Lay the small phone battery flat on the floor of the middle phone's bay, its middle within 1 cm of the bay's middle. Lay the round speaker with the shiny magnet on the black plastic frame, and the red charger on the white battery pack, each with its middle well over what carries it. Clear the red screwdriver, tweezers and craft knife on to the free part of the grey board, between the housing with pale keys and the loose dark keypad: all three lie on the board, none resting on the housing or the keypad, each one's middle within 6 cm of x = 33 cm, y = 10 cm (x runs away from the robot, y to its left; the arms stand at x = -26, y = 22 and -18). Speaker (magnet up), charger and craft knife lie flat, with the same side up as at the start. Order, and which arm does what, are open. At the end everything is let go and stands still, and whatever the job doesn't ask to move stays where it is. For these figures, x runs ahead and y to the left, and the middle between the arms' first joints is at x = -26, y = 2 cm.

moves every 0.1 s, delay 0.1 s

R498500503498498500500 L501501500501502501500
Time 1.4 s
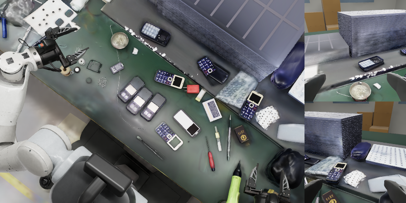C580 R597792250524527593597499475083e516816185 L433794363583529548551499414082e367797257

R496500506496496499500 L502502499502504503500
R489501513490491498495e517486472 L504505498504509506500
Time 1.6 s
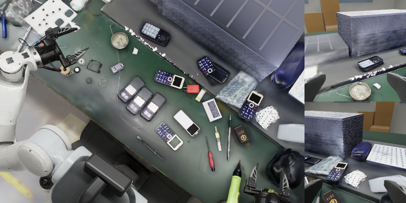C580 R597792251522529593597498478083e518815182 L434794363583530547548502412082e366796258

R484502520485487497495e529476462 L505506497506514509500
R477504528478481496492 L507510497510521514493
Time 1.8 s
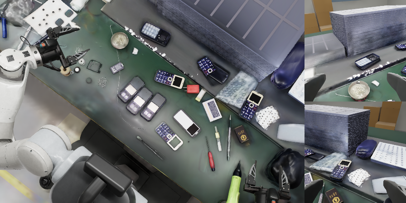C580 R594792255515538591599494487079e525810176 L435795362586533539538509408082e364793262

R472503534475477495494 L510512496512526517493
R472502536474476494491 L510514496513527518492
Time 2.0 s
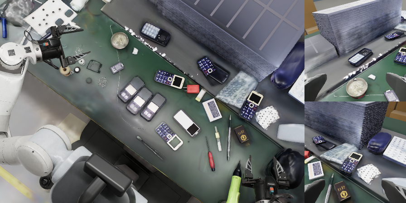C580 R588792262501554584599490505073e536802171 L438797361588541525517522404076e361787270

R473502535474476494494e570427493 L509513496513528518495
R474502534474476494491e569410504 L510512496513528518493
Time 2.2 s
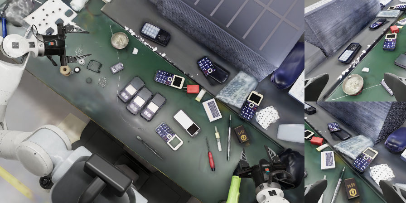C580 R582792270490568572596488525068e550787170 L440800360585551511493533406072e359781278

R475505532472477494494 L510512497514528518495
R477502533473477494491 L510513496514528518493
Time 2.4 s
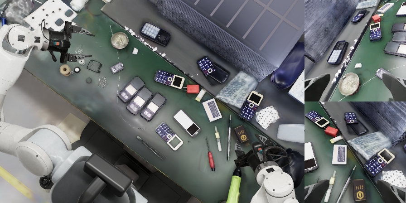C580 R577793276483580558591490541063e561774173 L442802359579561500469540414068e358774287

R474499537470474493494e542431580 L509513496514528518495e504453538
R472496544466469490491e536404598 L509513496514529518494e509450537
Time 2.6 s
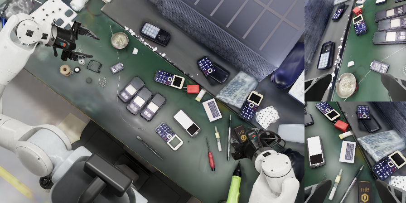C580 R572795281476585548586495551057e567768181 L445804358569572491446543428064e359765295

R471496547460465486494e522377619 L510515495513530518500
R470501551456459480492e502362639 L510516495513530517494
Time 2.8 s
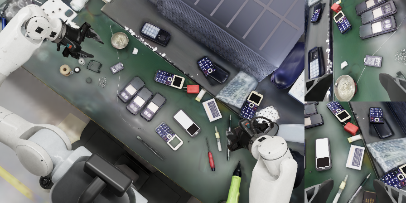C580 R564796288468587538578501562052e571764192 L447807357556581485426542447061e362754303

R476506554454455473494e476353658 L509517496514530516495
R486517554461455465494e461367652 L509518495513530515494
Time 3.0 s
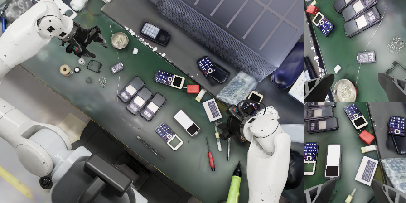C580 R552799296459589522563510577047e573756207 L449810356542589484412536470057e367746309

R500526554470457459500e447388640 L510518494513531514500
R513537552486463458500e448417606 L511519494513532513495
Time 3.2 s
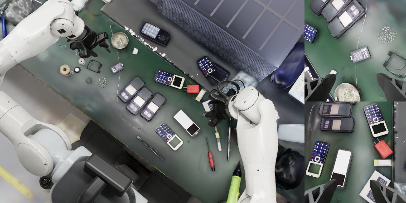C580 R544805304466594501544516588044e569744226 L451814356529595485404529495054e373739314

R515545550501469465500e458454570 L511520493512532512500
R503549540511476480500e478495534 L512521493511533511495
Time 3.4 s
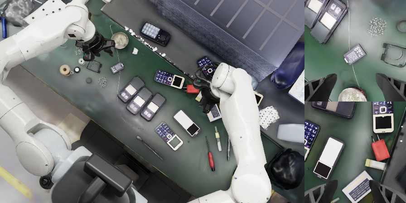C580 R547814316492600497524505597044e563736240 L453818355517598489404519520051e379735318

R487553528512482492500 L513523493510534510500
R482545519510486497500 L513525493508535508500
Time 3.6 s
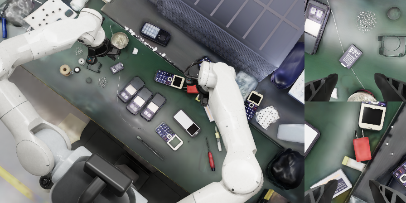C580 R546824323499600506512494599044e560737245 L456823354507600495411509546048e385733321

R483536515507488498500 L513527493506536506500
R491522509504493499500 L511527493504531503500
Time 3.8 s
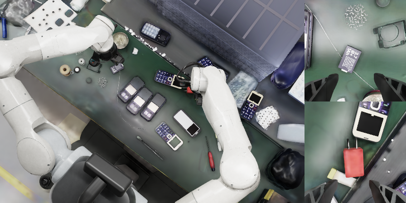C580 R542831327500599512503488599044e559740247 L459828354502600499427502568048e389735324

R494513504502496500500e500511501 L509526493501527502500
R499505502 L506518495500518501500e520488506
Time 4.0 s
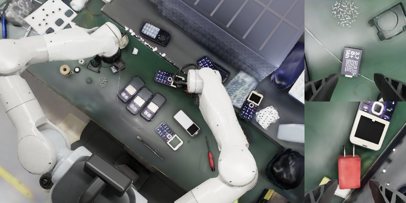C580 R541834328500599514499486599044e559742248 L461834351501600500443501582048e393735326

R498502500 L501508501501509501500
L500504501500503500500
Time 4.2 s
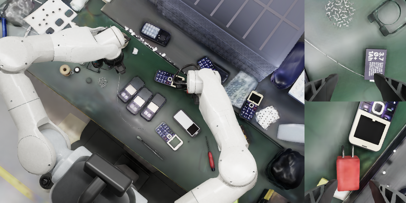C580 R541834328500599514499486599044e559743247 L462836352500600501449500586048e396734327

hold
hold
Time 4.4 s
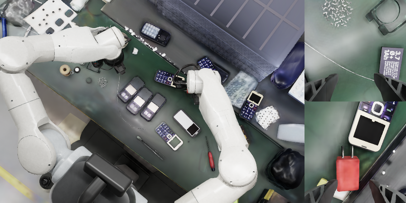C580 R541834328500599514499486599044e559743247 L462836352500600500449500586048e396734327

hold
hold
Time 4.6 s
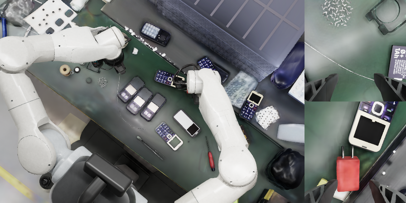C580 R541834328500599514499486599044e559743247 L462836352500600500449500586048e396734327

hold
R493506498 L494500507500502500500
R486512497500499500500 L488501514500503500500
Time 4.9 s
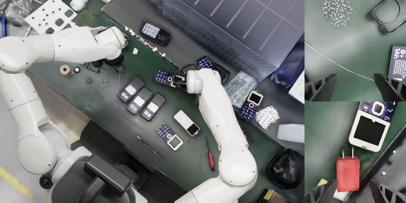C580 R540835328500599515499485599044e559744248 L461836352501600500451500587048e396734327

R488517497 L478502524500504500500e499492498
R495519498 L473502531500505500500e500492498
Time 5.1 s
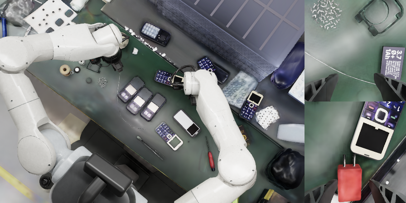C580 R537838327499599515498485599044e559745248 L457837357501600499454501589048e395733326

R500513499 L479506526501503501500
R501506500 L487510517501502501500
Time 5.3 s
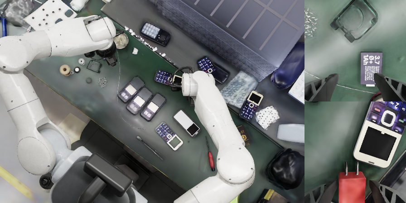C580 R537842327499599514498486599044e558747249 L452838363500600500456500590048e395732326

R501501501500500500480 L493513507
R500501500500500500480 L497515503e516492503
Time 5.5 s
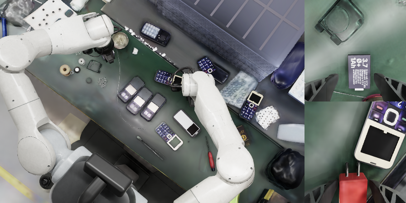C580 R537842327499599514498486599035e558747249 L451840365500600501458499591048e397732327

R500500500500500500489 L499510500e519487502
R500500500500500500490 L498503501
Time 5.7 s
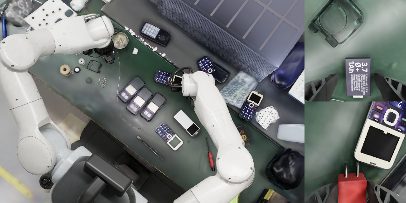C580 R537842327499599514498486599034e558747249 L451843364500600500458500591048e400730327

R500500500500500500490 L499500501500500500476
R500500500500500500490 L500500500500500499476
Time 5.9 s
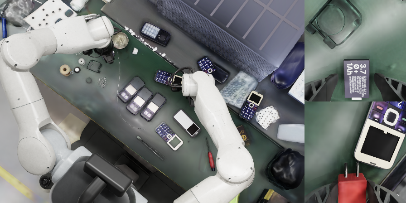C580 R537842327499599514498486599034e558747249 L451843364500600500458500591037e401729327

L500500501500500500487e510491500
L500500501500500500492e510491500
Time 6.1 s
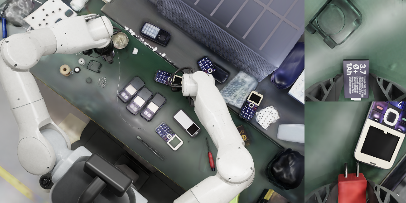C580 R537842327499599514498486599034e558747249 L451843364500600500458500591032e402728327

L500500500500500500492
L499500500500499500492
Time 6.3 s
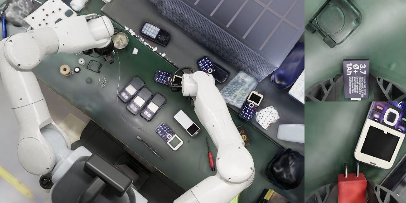C580 R537842327499599514498486599034e558747249 L451843365500600500458500591032e403728327

hold
hold
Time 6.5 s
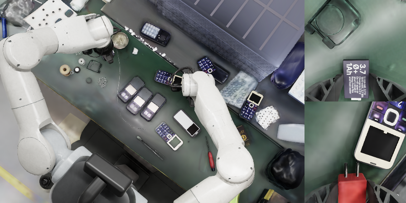C580 R537842327499599514498486599034e558747249 L450843364500600500457500590032e403728327

hold
hold
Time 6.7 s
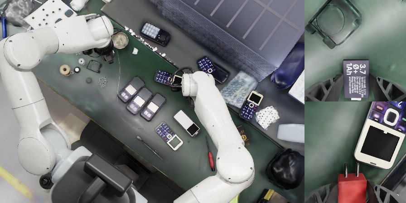C580 R537842327499599514498486599034e558747249 L451843364500600500457500590032e403727327

hold
hold
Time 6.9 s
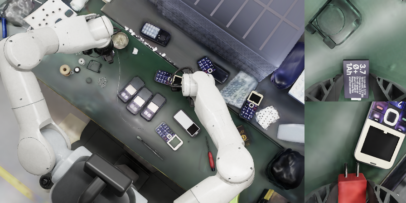C580 R537842327499599514498486599034e558747249 L451843364500600500457500590032e403727327

R501488499 L501488499
R502476498 L501476498
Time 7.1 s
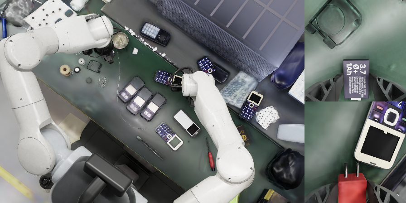C580 R537841326499599514498486599034e559746248 L451841364499600500457500590032e403726327

R510465491500510500490 L510466489500498499490
R516462483500520500490 L516462479500495500490e506466486
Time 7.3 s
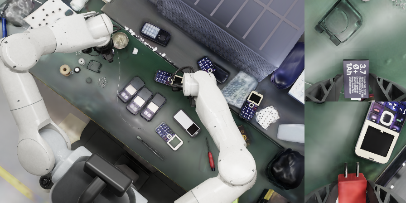C580 R539834324500599513504487599034e560743246 L452834363500600500455500590032e402721325

R522475475501529500490 L530475463500492500490e522464488
R524489470501535500490e519506468 L536490454501489501490
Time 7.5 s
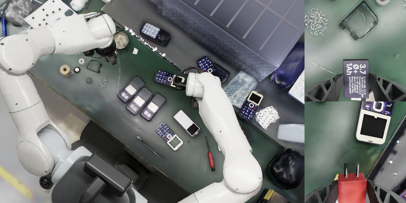C580 R544828320504599514525486596034e564741240 L459828356501600501449500586032e405715322

R525496466500536500490e518513468 L537500445499488501490
R524497468501536501490 L540499446500488500490
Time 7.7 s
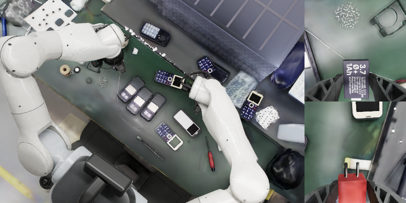C580 R550827312508599512551486585034e567743234 L467828345500600500440500580032e412710321

R524497468500536501490 L539499446500488500490
R524498467500536501490 L539499446500488501490
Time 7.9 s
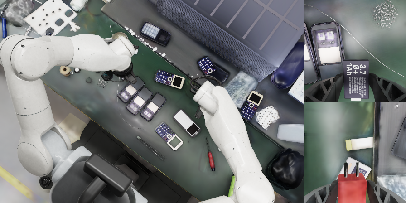C580 R553828307507599510569487572034e569741230 L475828333501600500432501574032e421706318

R532494467499537497490e487434494 L532499456500490501490
R538494464499539497490e489446490 L525500464500493500490
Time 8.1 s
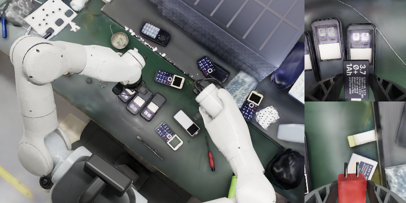C580 R553828305508599510576488564034e568736229 L481827326500600500427500569032e427704316

R533494470499531496490e490460491 L515500479500496500490
R525495479499521497490e492472495 L507501488
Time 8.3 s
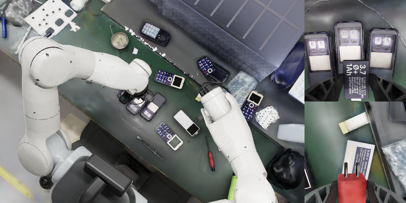C580 R560827298511599507590487542034e566726228 L486827319500600500424500565032e432703315

R513496491499508498490 L503501496
R503498498 L501500498
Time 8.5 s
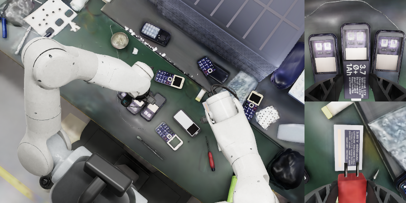C580 R563826296513599505592486536034e565723227 L487827318500600500424500565032e433703314

hold
hold
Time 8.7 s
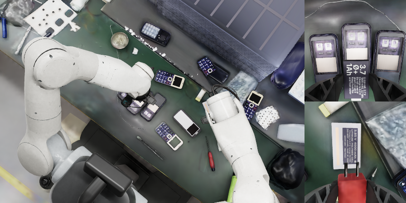C580 R563826296513599505592486536034e565722227 L487827318500600500424500565032e433703314

hold
R497504507 L494509492500499500490
R494510514 L487517484
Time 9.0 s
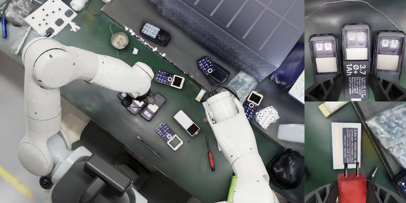C580 R563827297513599505592486536034e564723229 L487828317501600501423500564032e433704315

R490517522 L484522483499499501490
R488521527e483503536 L487522486
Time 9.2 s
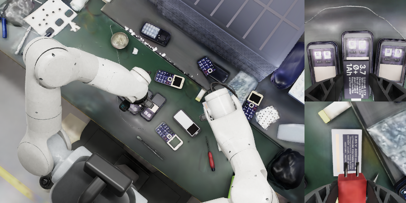C580 R561830301513599505592486536034e563724234 L484832313501600501423500564032e434705316

R491519520e482499531 L493520492
R499515509 L496518497
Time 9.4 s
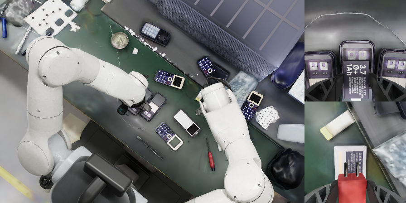C580 R558834306513599506592486537034e560725240 L482837311500600500423500563032e436707317

R501515502 L499511501
R499515501 L500505501
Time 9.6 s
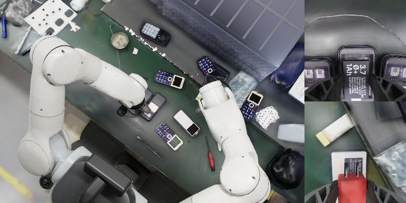C580 R558837306513599505592486536034e559726242 L482839311500600500423500563032e437709318

R500510500e489494511 L500502501500500500514
R500505500e486488511 L500501500500500500510
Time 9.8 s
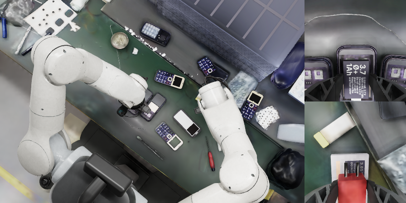C580 R557840306512599505592487536034e557726244 L482839311500600500423500563035e437709318

R504499500500500499514 L500501501500500500506
R502500500500500500509
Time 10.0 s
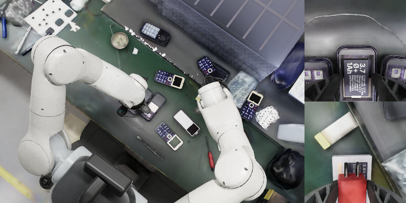C580 R558839306513599505592486536037e555724245 L482840311500600500423500563042e437709318

R500500501500500500505
Re495495504
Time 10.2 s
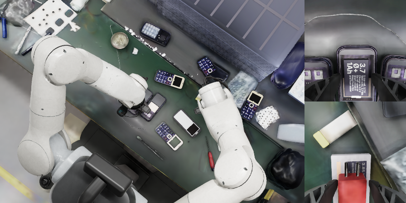C580 R558839306513599505592486536043e555724246 L482840311500600500423500563042e437709318

Re495495503
hold
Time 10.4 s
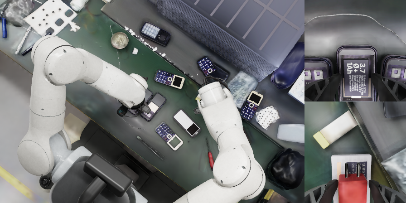C580 R558839306513599505592486536043e554723246 L482840311500600500423500563042e437709318

hold
hold
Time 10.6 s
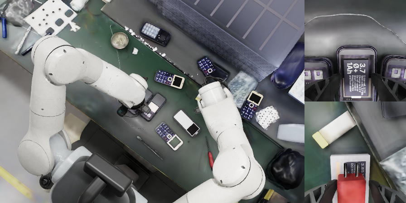C580 R558839306513599505592486536043e554722246 L482840311500600500423500563042e437709318

hold
R500487498 L499490501
R500475497 L497479502
R503476484503502502495 L489476507500501500500
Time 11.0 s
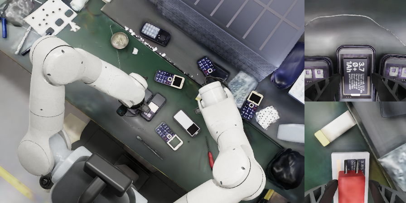C580 R559835306513599505592486536043e555720243 L481836312500600500423500563041e434707317

R505483471504504504495 L480480511500503500500
R508492450506508507489e518481448 L465488520500507500500
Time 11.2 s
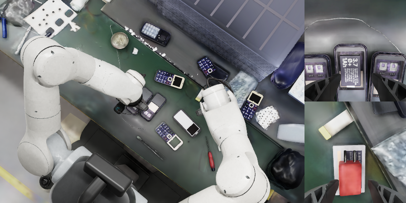C580 R560831300511599507593488533039e557716236 L477831314500600500424500565042e428704316

R510497439508510510491e522488430 L455495527500509500500
R511507434506510510491 L448498529500508500500e441507502
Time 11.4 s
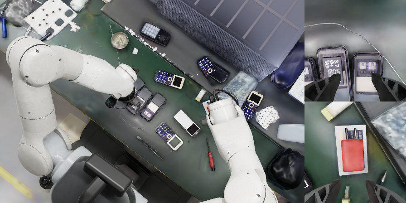C580 R562830288505599513596492526031e562714223 L468830321500600500429500571041e418703316

R509513440507509509495 L448498529500509500500e436512499
R505513456505506506500 L448498529499509500500
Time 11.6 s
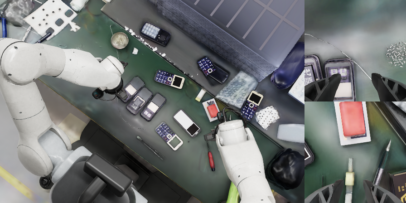C580 R565833275500598519598497519026e565715209 L456830327500600501435499576042e406705315

R502510472502504504500 L449497531499509500500
R501505488 L449499532500509499500
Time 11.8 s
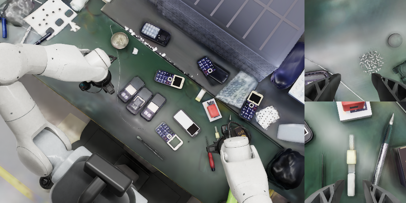C580 R565835269497598520599499516026e566717202 L445830333499600500442500581041e394709313

R500502496e502506492 L449501533501509499500
Re502504495 L453507529500507500500e484502491
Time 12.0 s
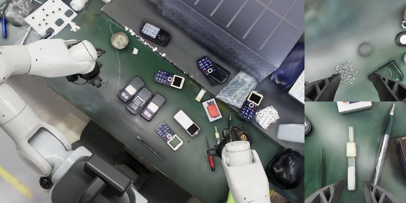C580 R566836268497598520599500516026e567718200 L434830340500600500448500586042e386711311

L458511527500506500500e501496498
L468511520500504501500
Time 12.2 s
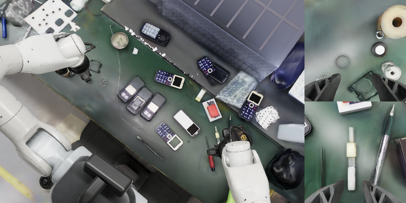C580 R566836268497598520599500516026e567719199 L426833346500600500453500588041e384712310

L480509512500502500500
L492505506
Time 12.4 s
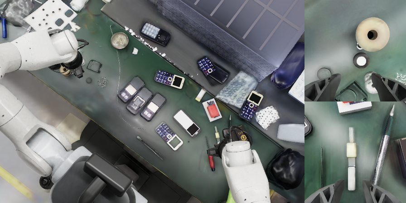C580 R566836268497598520599500516026e567719199 L421834348500600500455500589042e384712310

L497502502
hold
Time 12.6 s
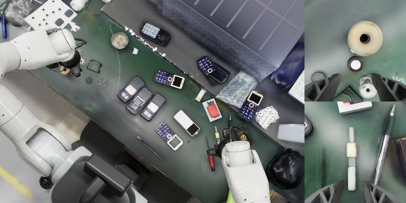C580 R565836268497598520599500516026e567719199 L421835349500600500455500589042e383712310

Le504497501
Le504497501
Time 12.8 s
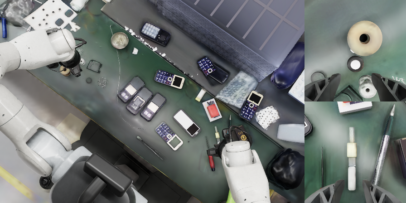C580 R565836268497598520599500516026e567719199 L421835349501600500455500589042e384712310

hold
hold
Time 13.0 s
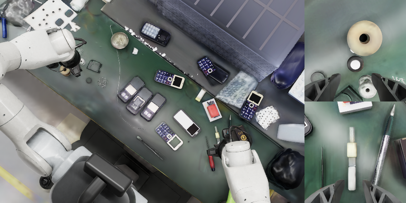C580 R565836268497598520599500516026e567719199 L421835349500600500455500589042e384712310

hold
R499507506 L497508497
R498513511 L493516495
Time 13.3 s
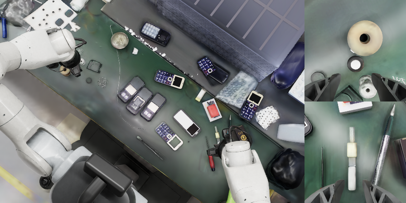C580 R565836269497598520599500516026e567719200 L420835349501600500455500589041e384712311

R499516508 L494519495
R500517503 L498518497
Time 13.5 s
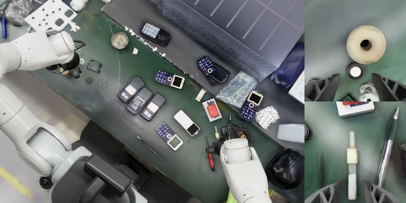C580 R565840271497598521599500516026e568721204 L419840347500600500454500589042e383714312

R500511500 L501511500
R501505500 L501504501
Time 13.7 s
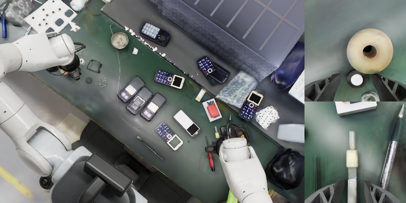C580 R565843271497598520599500516026e569722206 L418843347500600499454501589042e383716313

R501501501501500500480 L501500502501500500477
R501500501500500500480 L501500502501500500477
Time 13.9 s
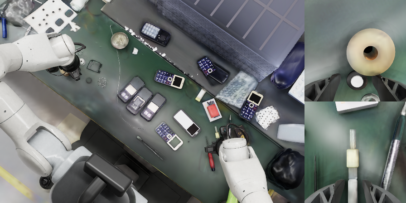C580 R565843271497598521599500516016e569722206 L418843347500600500454500589031e383717313

R501500500500500500491 L502500500500500500488
L502500500500500500493
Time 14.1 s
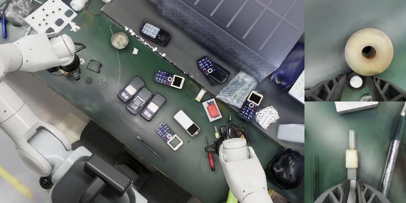C580 R565843271497598521599500516011e569722206 L419843347500600500454500589026e383717313

L500500500500500500493
L500500500500500500493
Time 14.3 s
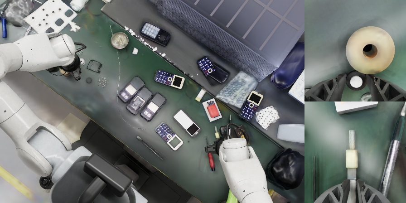C580 R565843271496598521599500516011e569722206 L419843347500600500454500589026e383716313

hold
R500488501 L501491501
R500476502 L501482501
R495464515 L508470503
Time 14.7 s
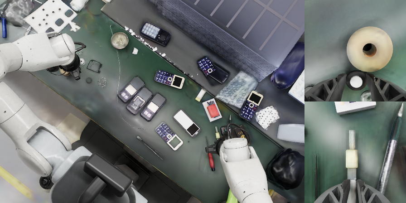C580 R565839272497598520599500516011e568720204 L419839348500600500454500589026e384714312

R490459525500501500490 L514463503
R483471545501502499490e495492526 L531473509
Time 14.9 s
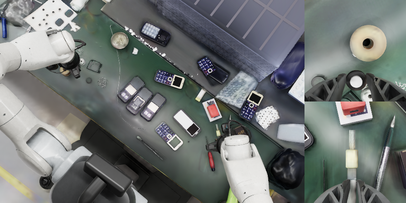C580 R563830276496598520599501515011e566717206 L422832348500600500454500589026e385710310

R479486558501503499490e495500546 L544487513
R474495562500502500490 L544497513e537497519
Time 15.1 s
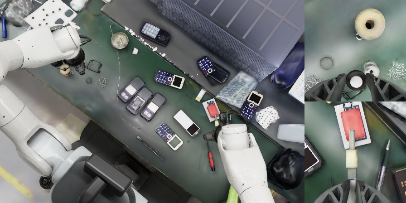C580 R559827288497598521599500512011e565716214 L431829350500600500454500589026e390709312

R476496563500502500490 L540500513e542495517
R476497563500503500490 L526501509
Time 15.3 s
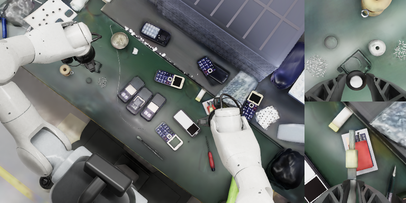C580 R554826301498598520599500510011e562716226 L440829353500600500454500589026e396709315

R476497564500504500490 L515501506
R475497564501503500490 L507501503
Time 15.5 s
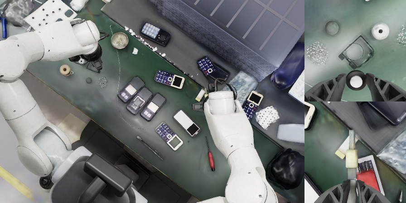C580 R549825314498598520600500507011e557718237 L443829354500600500454500589026e400709317

R476496564501503500490 L502500501e513494500
R477497561500504500490 Le513492498
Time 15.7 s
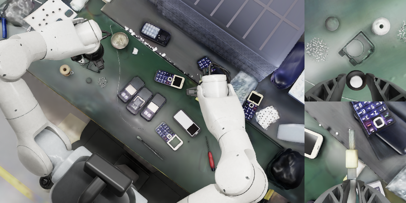C580 R544824327499598521600500505011e551721248 L444829354501600500454500589026e402708317

R478497560500504500490
R484498544
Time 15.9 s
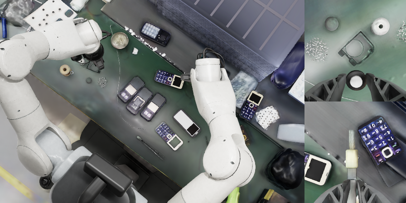C580 R540824339500598520600500502011e545725256 L443829354500600500454500589026e404707317

R488498530501502500490
R494499517
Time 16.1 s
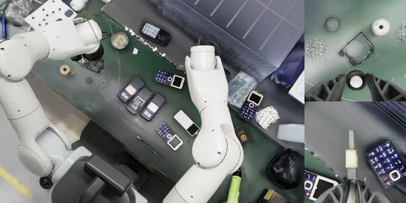C580 R537823345500598521600500501011e541729261 L443829354500600500454500589026e404707317

R495500510
R498500504e491498505 Le508496499
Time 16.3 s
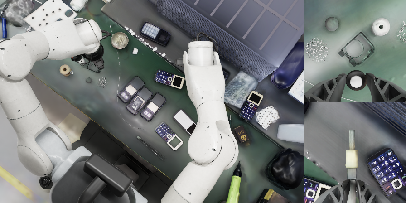C580 R537823348500598521600500500011e538730263 L443829354500600500454500589026e405707317

R498500501e493496503 Le507496499
hold
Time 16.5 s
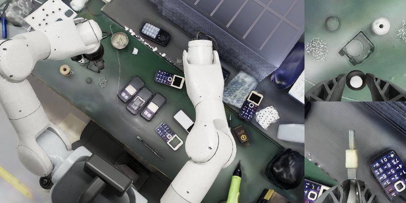C580 R536823348500598521600500501011e537729264 L444829354500600500455500589026e405706316

hold
hold
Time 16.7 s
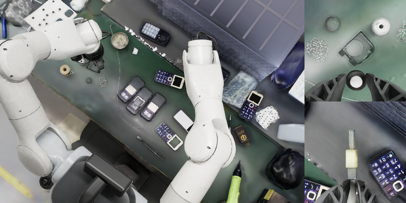C580 R536823348500598521600500501011e537729264 L444829354500600500454500589026e405706316

hold
R499510506 L492509496
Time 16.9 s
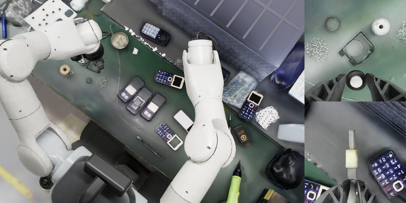C580 R536823348500598521600500500011e537730264 L443829354500600500454500589026e405706316

R500520512 L485519492
R499525509 L483523490
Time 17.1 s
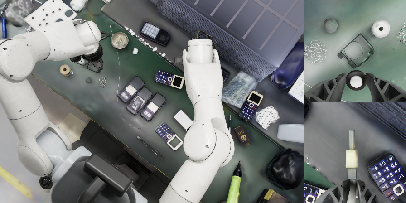C580 R536827351500598521600500501011e536733266 L440833353500600500454500589026e404707317

R500522506 L487522492
R500519503 L493519496
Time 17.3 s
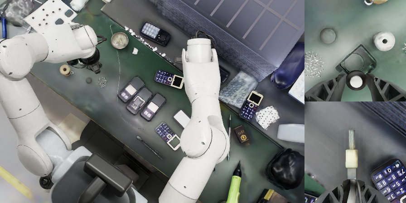C580 R536831352500598521600500500011e534737267 L438837352500600500454500589026e403709318

R500517501 L497517498
R500511499e493502504 L500510501
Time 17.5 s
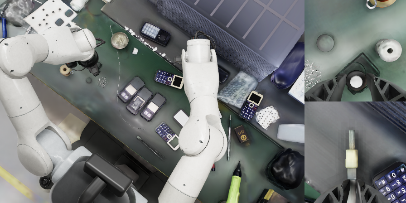C580 R536834352500598521600500500011e533739268 L437841351500600500454500589026e403711320

R499506499e493498503 L501504501
R502501500500500499514 L501501502501500500514
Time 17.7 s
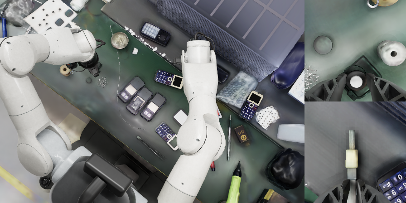C580 R536836352500598521600500500011e532740269 L437842351500600500454500589026e404712320

R500500500500500500511 L501500502500500500510
R499500500500500500508 L502500501500500499505
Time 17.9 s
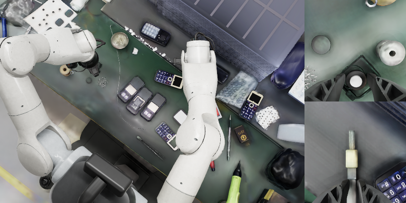C580 R536836352500598521600500500021e532740269 L437842351500600500454500589037e404712320

hold
hold
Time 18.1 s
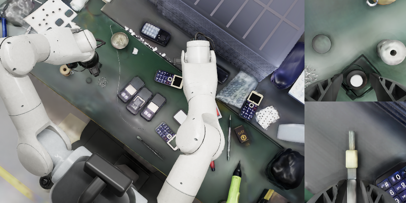C580 R536836352500598521600500500021e532740269 L437842351500600500454500589036e404712320

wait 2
R500488499 L500488501
R499475498 L500477501
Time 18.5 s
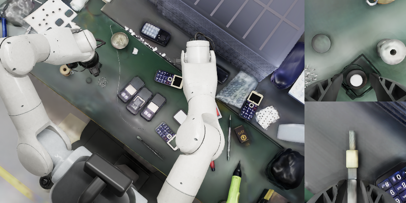C580 R536834352500598521600500500021e532738268 L437840351501600500454500589036e403711319

R495470486500497500500 L501463506500500501511
R490473473499493500500 L501454510500500501511
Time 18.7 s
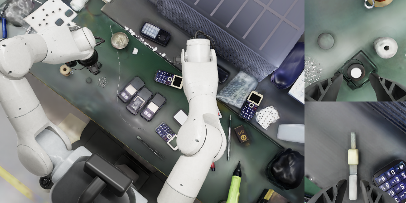C580 R535828350500598521600500502021e534732266 L437833351500600499454501589040e402707316

R482486454498487499500 L502463515501500500519
R476498442498483499500 L500477515501500500513
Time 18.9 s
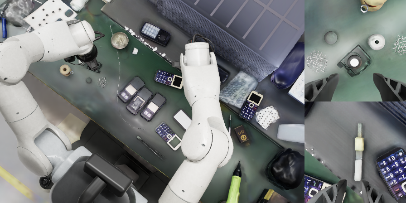C580 R532825342499598521599499510021e537723261 L438825354500600500455500589052e402704313

R472504434497482499500 L499490508500500500507
R472504434497482499500 L499496504
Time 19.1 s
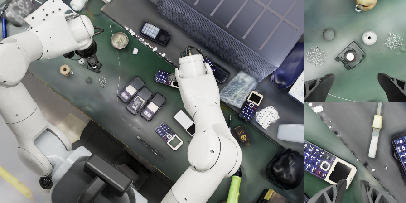C580 R526826329497598519597499523021e539716256 L438822357500600500455500589058e402703312

R472504434497481499500
R473504434497481499500 Le507496499
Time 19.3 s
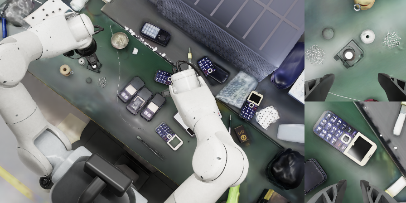C580 R521827315496599516593498536021e541711251 L438822357500600500455500589059e403702312

R474503434498482499500e518490474 Le508496499
R474503435498482500500e519495475
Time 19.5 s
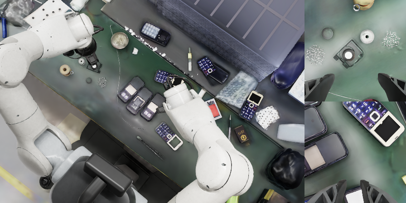C580 R516827302495599514588497548021e544708245 L438822357500600500455500589059e403702312

R471505434497482501500
R472506435497482499500
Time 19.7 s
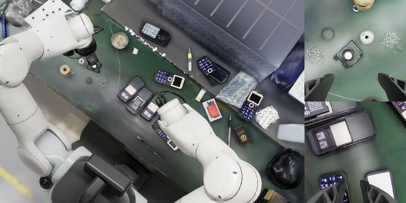C580 R510829289493599512580499559021e547706241 L438822357500600500455500589059e404702312

R475511439497483499500
R477516444498484499500e510511501
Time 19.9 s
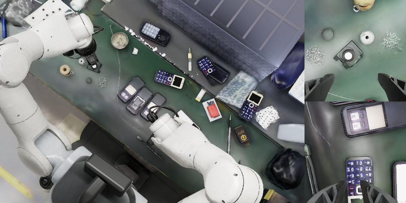C580 R504830276492599509572499569021e547706240 L438822357500600500455500589059e404702312

R484515459498489500500e510515504
R486512471498494501500
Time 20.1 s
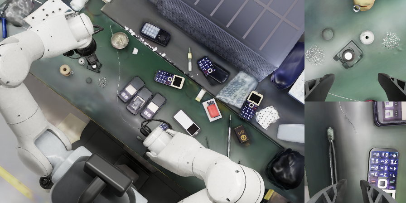C580 R501834267492599507566500575021e548708241 L438822357500600500455500589059e404702312

R495506488
R498502494
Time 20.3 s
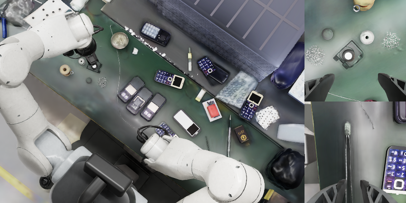C580 R500835264492599507564499577021e549709242 L438822357500600500455500589059e404702312

hold
hold
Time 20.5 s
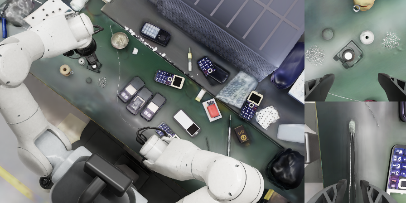C580 R500835264492599507564499577021e549710242 L438822357500600500455500589059e404701312

R496507503503500504500
R491514507506499508500
R494518503504500506500
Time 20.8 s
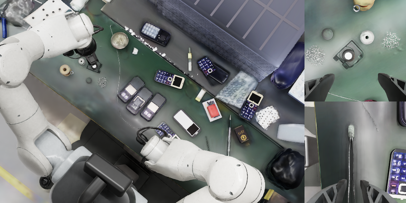C580 R498838266487598512564499577021e551712242 L438822357500600500455500589059e404701312

R498518501501501503500
R499511500
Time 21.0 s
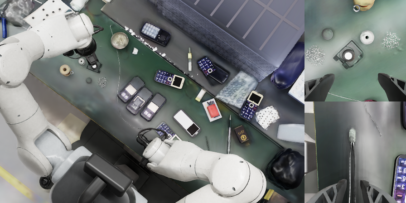C580 R497841266484598513564500577021e552716244 L438822357500600500455500589059e404701312

R500505500
R500502501501500500478
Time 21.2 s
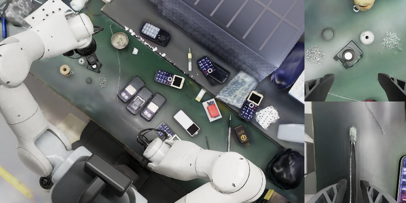C580 R497842266484598513564500577021e552717244 L438822357500600500455500589059e404701312

R501501501501500500478
R500501500500499500491
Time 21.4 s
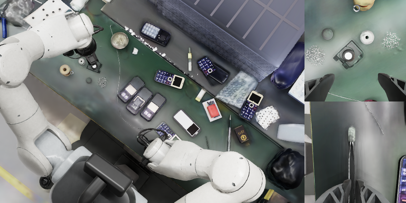C580 R497843266484598514564500577009e552717245 L438822357500600500455500589059e404701312

R500500500500499500491
R500500500500500500491
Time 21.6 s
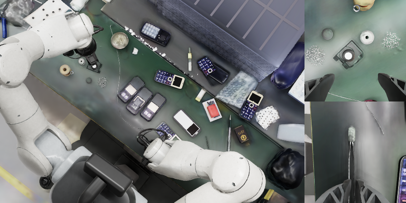C580 R497843266484598514564500577009e552717245 L438822357500600500455500589059e404701312

hold
R500489501
R501479502
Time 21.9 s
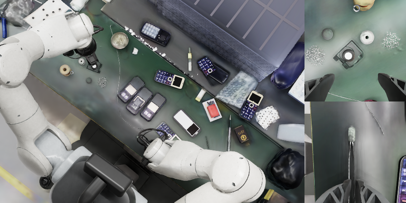C580 R497841266484598513564500577009e552716243 L438822357500600500455500589059e404701312

R503467514501502500491
R505460523502504500491
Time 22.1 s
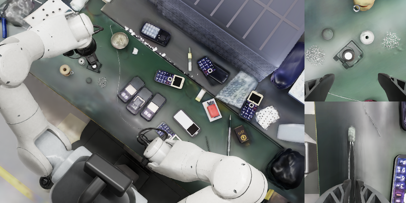C580 R498835267484598512565501576009e552711239 L438822357500600500455500589059e404701312

R510471544504509501491e505492483
R514486559505514501491e507508499
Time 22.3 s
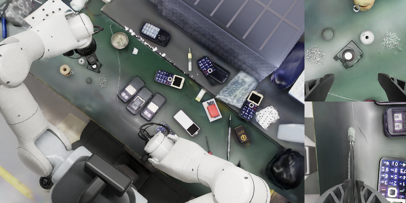C580 R500829275485598515569500572009e553709236 L438822357500600500455500589059e404701312

R515495564504516502491
R515497564504515502491
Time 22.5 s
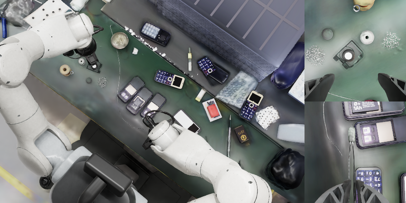C580 R503827288485597520577499563009e553711237 L438822357500600500455500589059e404701312

R516497564504515502491
R516497564504516502491e500520519
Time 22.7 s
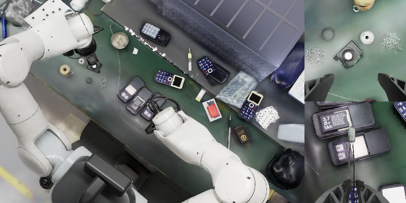C580 R506827301486596524584498554009e553714241 L438822357500600500455500589059e404701312

R515497564504516501491e499524520
R514498564504516502491
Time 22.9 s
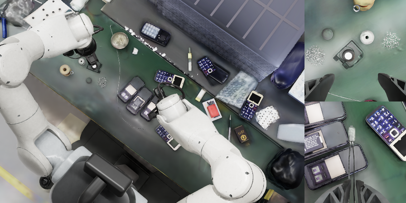C580 R510826314489595528590497544009e552718245 L438822357500600500455500589059e404701312

R514497564504515502491
R517497565504516502491
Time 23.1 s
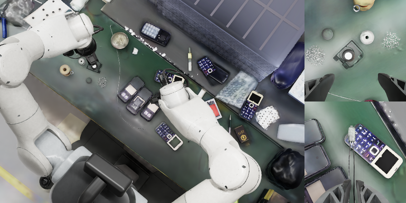C580 R513826327491594531594498534009e550722250 L438822357500600500455500589059e404701312

R516497565505516502491e487527525
R517497564505516501491e485531525
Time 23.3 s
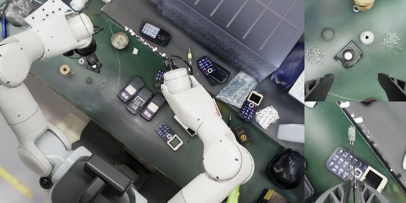C580 R516825340494593536597498522009e547727256 L438822357500600500455500589059e404701312

R514499563504516502491
R514499563504515502491
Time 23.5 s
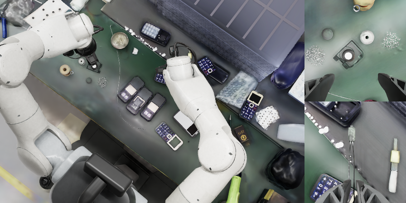C580 R519825353497592538599499511009e542733261 L438822357500600500455500589059e404701312

R511507551503510501491
R505515540501505501491
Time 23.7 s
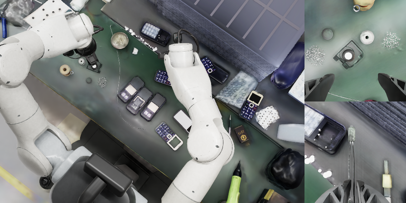C580 R521826364499591541600500503009e535739267 L438822357500600500455500589059e404701312

R503518522
R503516510
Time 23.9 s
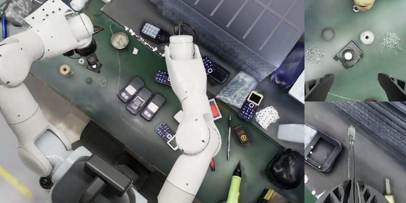C580 R521830369499592540600500502009e530745270 L438822357500600500455500589059e404701312

R503515503
R500515501
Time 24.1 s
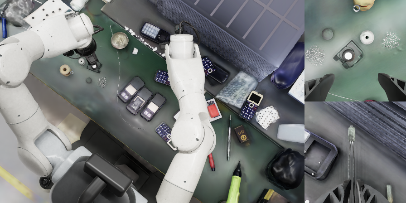C580 R522833370499592540600500502009e528748271 L438822357500600500455500589059e404701312

R500510500
R501505500
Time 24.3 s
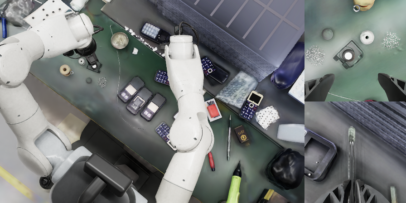C580 R522834370499591541600500502009e527749271 L438822357500600500455500589059e404701312

R500503500500500500514
R500503499500500500510
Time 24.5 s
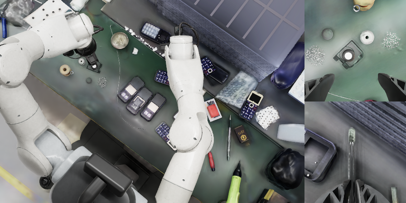C580 R522835370499591541600500502012e527750271 L438822357500600500455500589059e404701312

R500501500500500500506
hold
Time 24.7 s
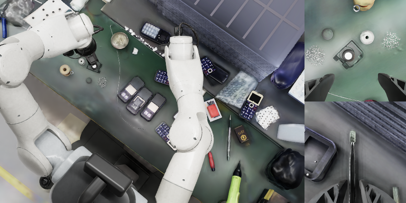C580 R522835370499591540600500502019e527750271 L438822357500600500455500589059e404701312

hold
hold
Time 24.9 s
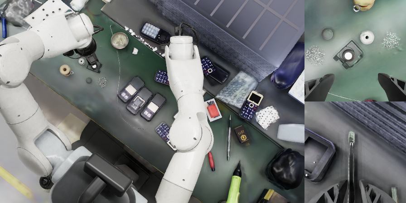C580 R522835370499591541600500501019e527750271 L438822357500600500455500589059e404701312

hold
R500488498
R501476497
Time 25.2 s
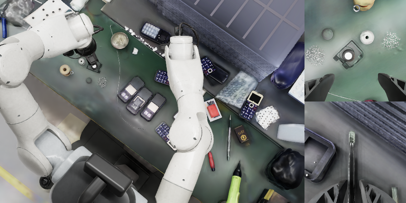C580 R522834370499592540600500502019e528748271 L438822357500600500455500589059e404701312

R506470486500499500500
R509472473499498499500
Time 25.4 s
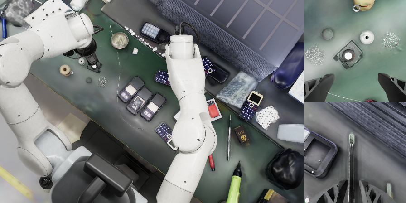C580 R523828367499592540600500502019e533743269 L438822357500600500455500589059e404701312

R513483455497498499500
R514495442496497500500
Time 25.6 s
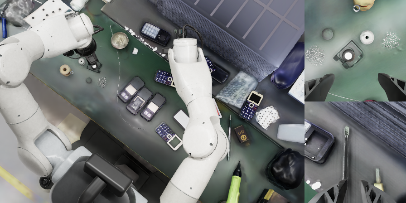C580 R526824359500592538600499503019e540736263 L438822357500600500455500589059e404701312

R517501435495496500500
R517501434494496500500
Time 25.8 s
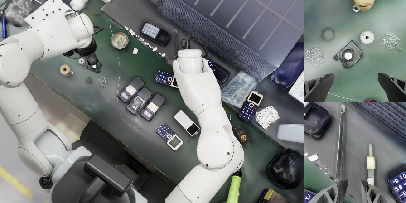C580 R530825345499594535600499506019e549731256 L438822357500600500455500589059e404701312

R518501434495497499506
R519501435495497499505e532490454
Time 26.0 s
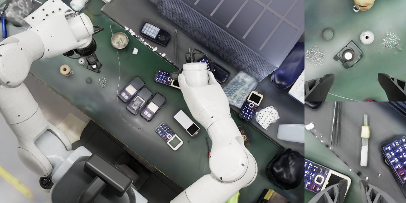C580 R534825332498595531600499508021e556728247 L438822357500600500455500589059e404701312

R518501434495497500505e529494451
R517501435495497500500
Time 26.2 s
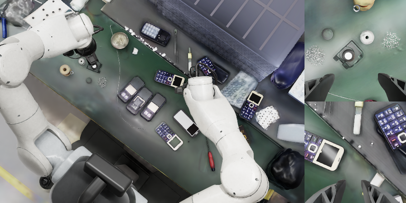C580 R538826318498596528600499510024e562726237 L438822357500600500455500589059e404701312

R518502435495497499500
R518502435495497500500
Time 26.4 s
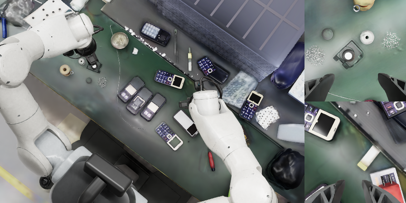C580 R542826305498597524599499512025e566725226 L438822357500600500455500589059e404701312

R518501434495497500500
R518501435495497500500
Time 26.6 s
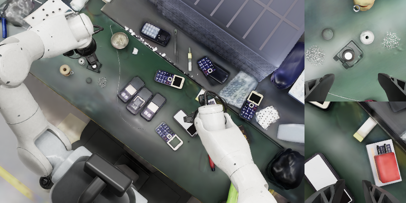C580 R546827291498598520599499515025e569725214 L438822357500600500455500589059e404701312

R517502436495497500505
R518503436496498500505e499509437
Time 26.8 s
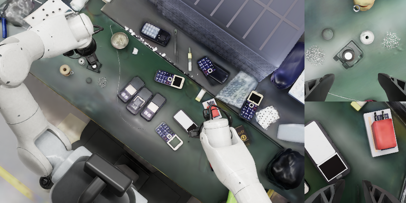C580 R550828277498599516598499518027e570727201 L438822357500600500455500589059e404701312

R516509441496498500500e495514441
R515514445496498500500
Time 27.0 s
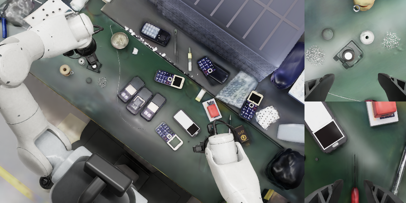C580 R554829264499599513598499520030e569730189 L438822357500600500455500589059e404701312

R509513461
R504510477
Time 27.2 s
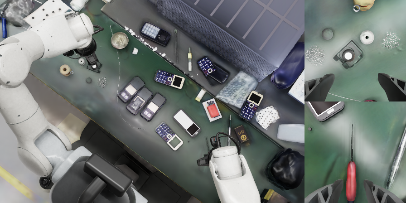C580 R556833255498599511598500521030e568735180 L438822357500600500455500589059e404701312

R502504491e497499493
R500501498e500495502
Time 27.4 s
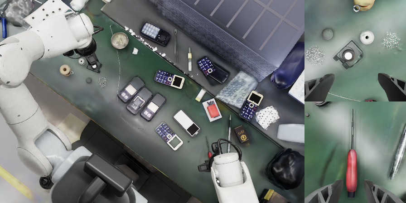C580 R557834252497599511598500520030e567736177 L438822357500600500455500589059e404701312

hold
hold
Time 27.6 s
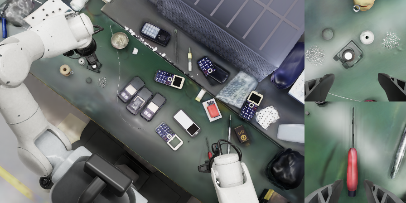C580 R557834252498599511598500520030e567735177 L438822357500600500455500589059e404701312

hold
hold
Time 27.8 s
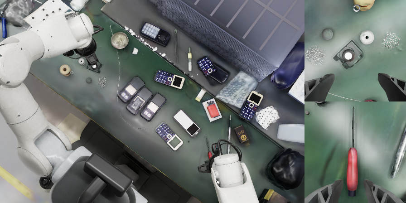C580 R557834252498599511598500520030e567735177 L438822357500600500455500589059e404701312

R499505505
R498511509
R499514506498501500500e505481530
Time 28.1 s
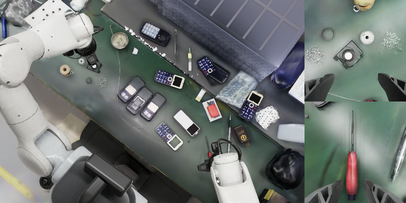C580 R557836255498599512598500520030e568733181 L438822357500600500455500589059e404701312

R499515503e504482529
R501515500
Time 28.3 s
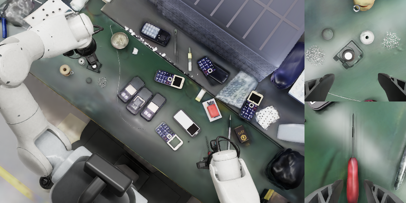C580 R557838256498599511598500520030e569730186 L438822357500600500455500589059e404701312

R500514498
R500509499e500491513
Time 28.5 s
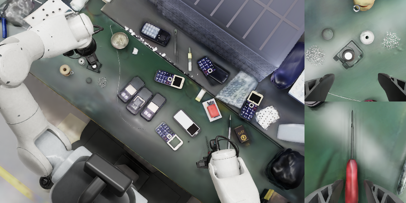C580 R556841256498599510598500520030e569728190 L438822357500600500455500589059e404701312

R500504499e498487513
R502501498500500499479
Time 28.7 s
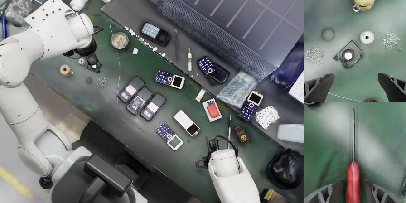C580 R556842255498599510598500520030e569727192 L438822357500600500455500589059e404701312

R502501499500500500479
R500501500500500500488
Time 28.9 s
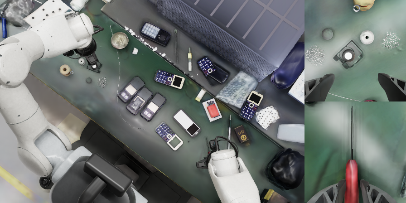C580 R557842255498599510598500520016e569726192 L438822357500600500455500589059e404701312

R500500500500500500493e499495505
R500500500500500500493e499495504
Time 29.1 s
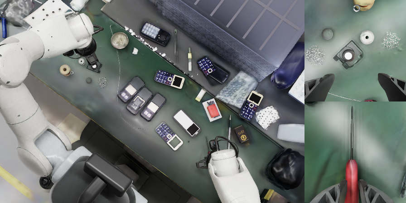C580 R557842255498599510598500520016e569725193 L438822357500600500455500589059e404701312

R500501500500500500493
hold
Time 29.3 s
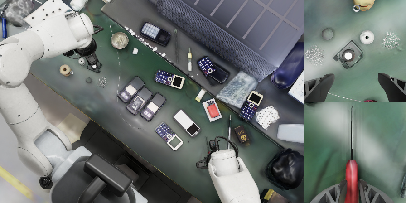C580 R557842255498599510598500520016e569725194 L438822357500600500455500589059e404701312

hold
hold
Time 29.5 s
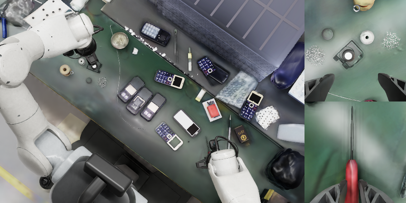C580 R557842255498599510598500520016e569725193 L438822357500600500455500589059e404701312

R500490501
R500479502
R497467512
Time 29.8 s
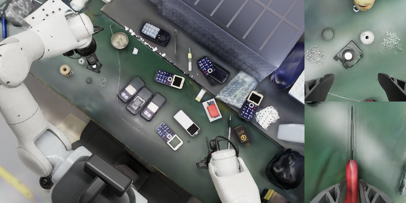C580 R557839255498600510598500520016e568723192 L438822357500600500455500589059e404701312

R494461521502501500490e488470508
R489472541504502500490e491472533
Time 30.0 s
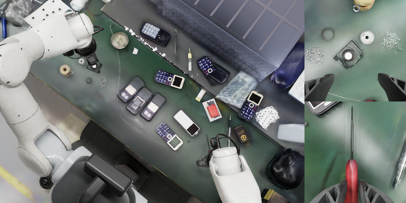C580 R555831259497599511598501519016e566719194 L438822357500600500455500589059e404701312

R487486553504502499490
R484496559503502500490
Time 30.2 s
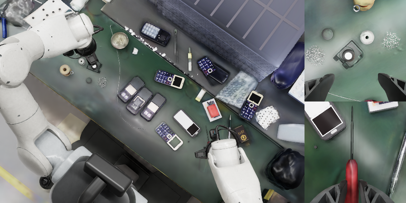C580 R552827270498599514599500516016e565715203 L438822357500600500455500589059e404701312

R483498561503503500490
R483498561504503500490
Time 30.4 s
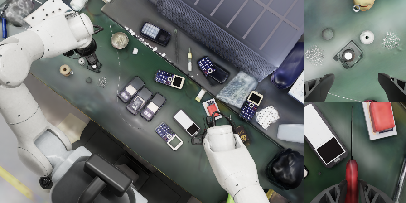C580 R549827283498599516599500514016e564714214 L438822357500600500455500589059e404701312

R482498561504503500490
R483498562504503500490
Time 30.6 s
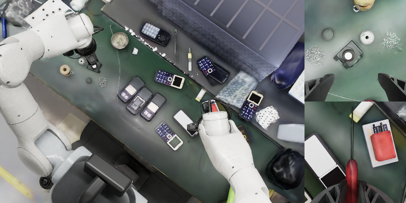C580 R545826295498598519599500511016e561714225 L438822357500600500455500589059e404701312

R483498562504503500490
R483498562504503500490
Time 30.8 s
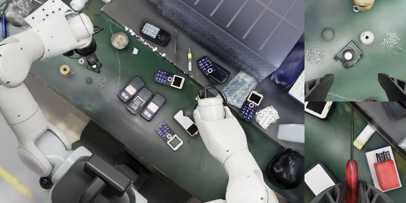C580 R542826308498598521600500509016e558716234 L438822357500600500455500589059e404701312

R482498562504503500490
R482498562504503500490
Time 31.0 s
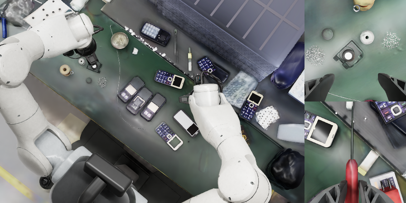C580 R538825321499597524600500506016e554718243 L438822357500600500455500589059e404701312

R482498562504503500490e478523538
R482497562504504500490e476526537
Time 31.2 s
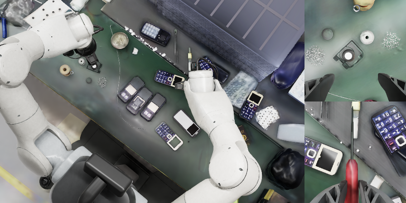C580 R535825333500596527600499505016e549722251 L438822357500600500455500589059e404701312

R481498562504504501490
R486506554503502501490
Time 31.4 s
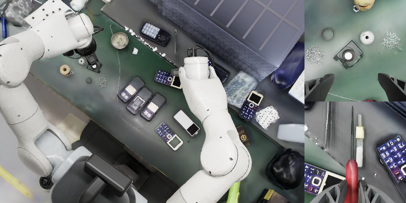C580 R531824346500596529600499502016e544728259 L438822357500600500455500589059e404701312

R491515546502502501490
R497519528
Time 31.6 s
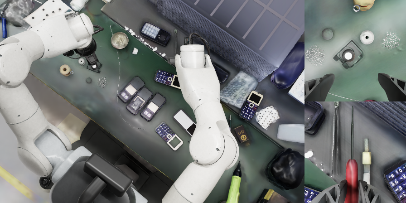C580 R529827356499595530600500501016e538734265 L438822357500600500455500589059e404701312

R498519514
R500517505
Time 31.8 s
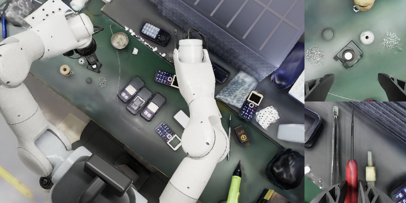C580 R529830359500595531600500500016e535739267 L438822357500600500455500589059e404701312

R498516502
R499509501
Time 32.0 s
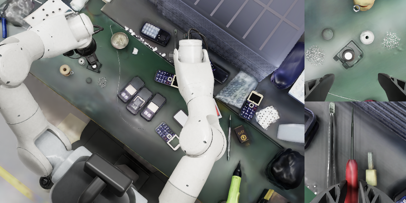C580 R529834359500595530600501500016e534742268 L438822357500600500455500589059e404701312

R498504501
R498502501501499499514
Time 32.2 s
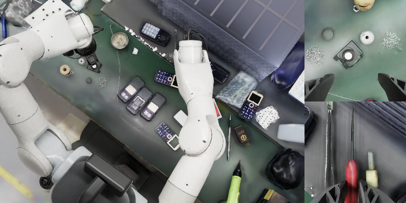C580 R529834359500595530600501500016e534742268 L438822357500600500455500589059e404701312

R498502501501499499509e494495502
R498501500500500500505e494495502
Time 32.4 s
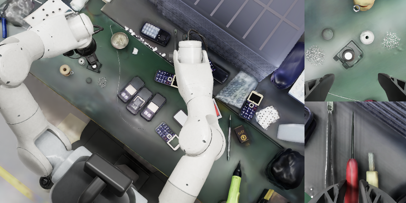C580 R529835359499595531600501500025e533742268 L438822357500600500455500589059e404701312

R500498501
R499499501
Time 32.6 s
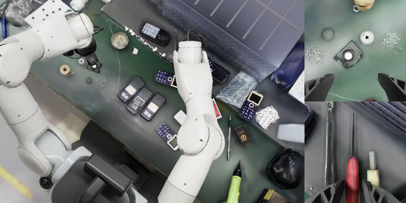C580 R529835359500595531600500500025e533741269 L438822357500600500455500589059e404701312

R498499501
hold
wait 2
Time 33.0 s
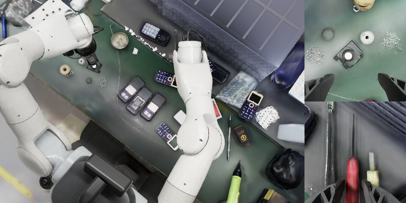C580 R529835359500595531600500500025e533741269 L438822357500600500455500589059e404701312

hold
R499488499
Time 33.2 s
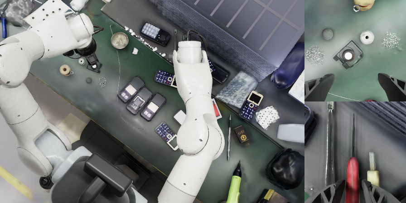C580 R529835359500595531600500500025e533741269 L438822357500600500455500589059e404701312

R499476498
R500461487503500499510
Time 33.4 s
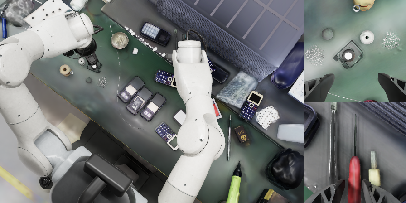C580 R528831358500595531600500500025e534737267 L438822357500600500455500589059e404701312

R498453474506500500510
R495459460509499500524
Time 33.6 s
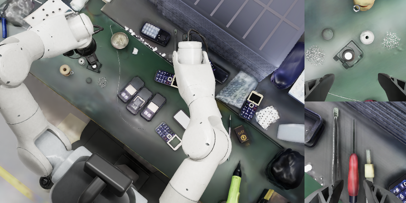C580 R529821354500594535600500499034e539728261 L438822357500600500455500589059e404701312

R492470452511499500520
R491483460507498500516e529479461
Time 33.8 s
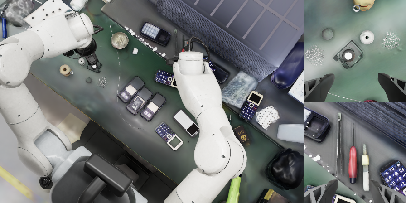C580 R528815345501590544600500499052e546719253 L438822357500600500455500589059e404701312

R494490474504498500508e519492475
R496496490
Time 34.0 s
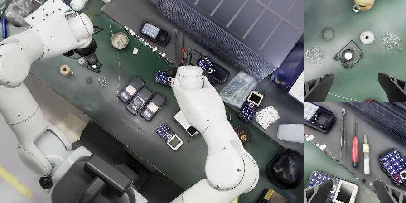C580 R527813339500589546600500500058e550716247 L438822357500600500455500589059e404701312

R499498497
hold
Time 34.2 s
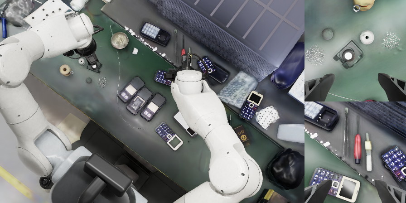C580 R526812338500589546600500500059e551716246 L438822357500600500455500589059e404701312

hold
hold
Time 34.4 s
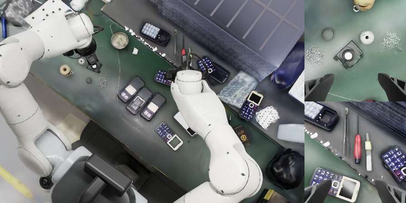C580 R526812338500589546600500500059e551716246 L438822357500600500455500589059e404701312

hold
hold
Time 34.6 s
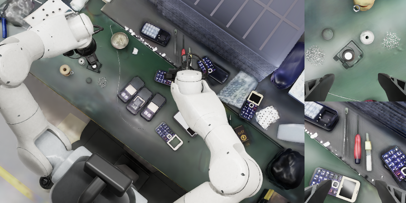C580 R526812338500589547600500500059e551716246 L438822357500600500455500589059e404701312

hold
hold
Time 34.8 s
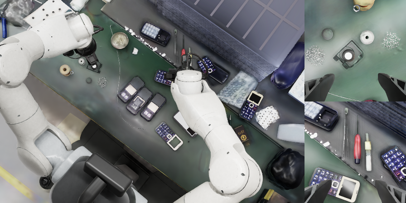C580 R526812338500589547600500500059e551716246 L438822357500600500455500589059e404701312

hold
hold
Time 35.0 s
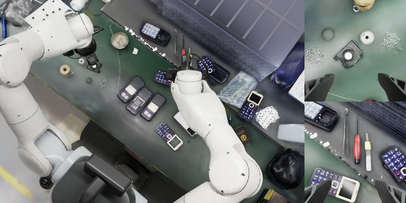C580 R526812338500588547600500500059e551716246 L438822357500600500455500589059e404701312

hold
hold
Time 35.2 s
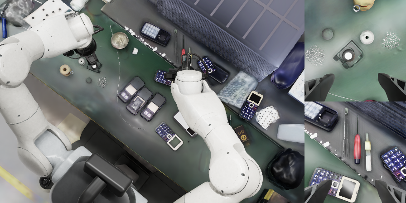C580 R526812338500588547600500500059e551716246 L438822357500600500455500589059e404701312

hold
hold
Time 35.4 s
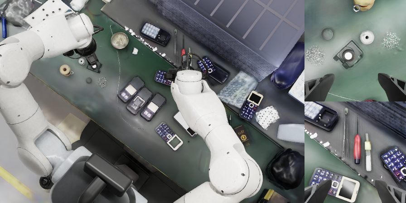C580 R526812338500588547600500500059e551716246 L438822357500600500455500589059e404701312

done
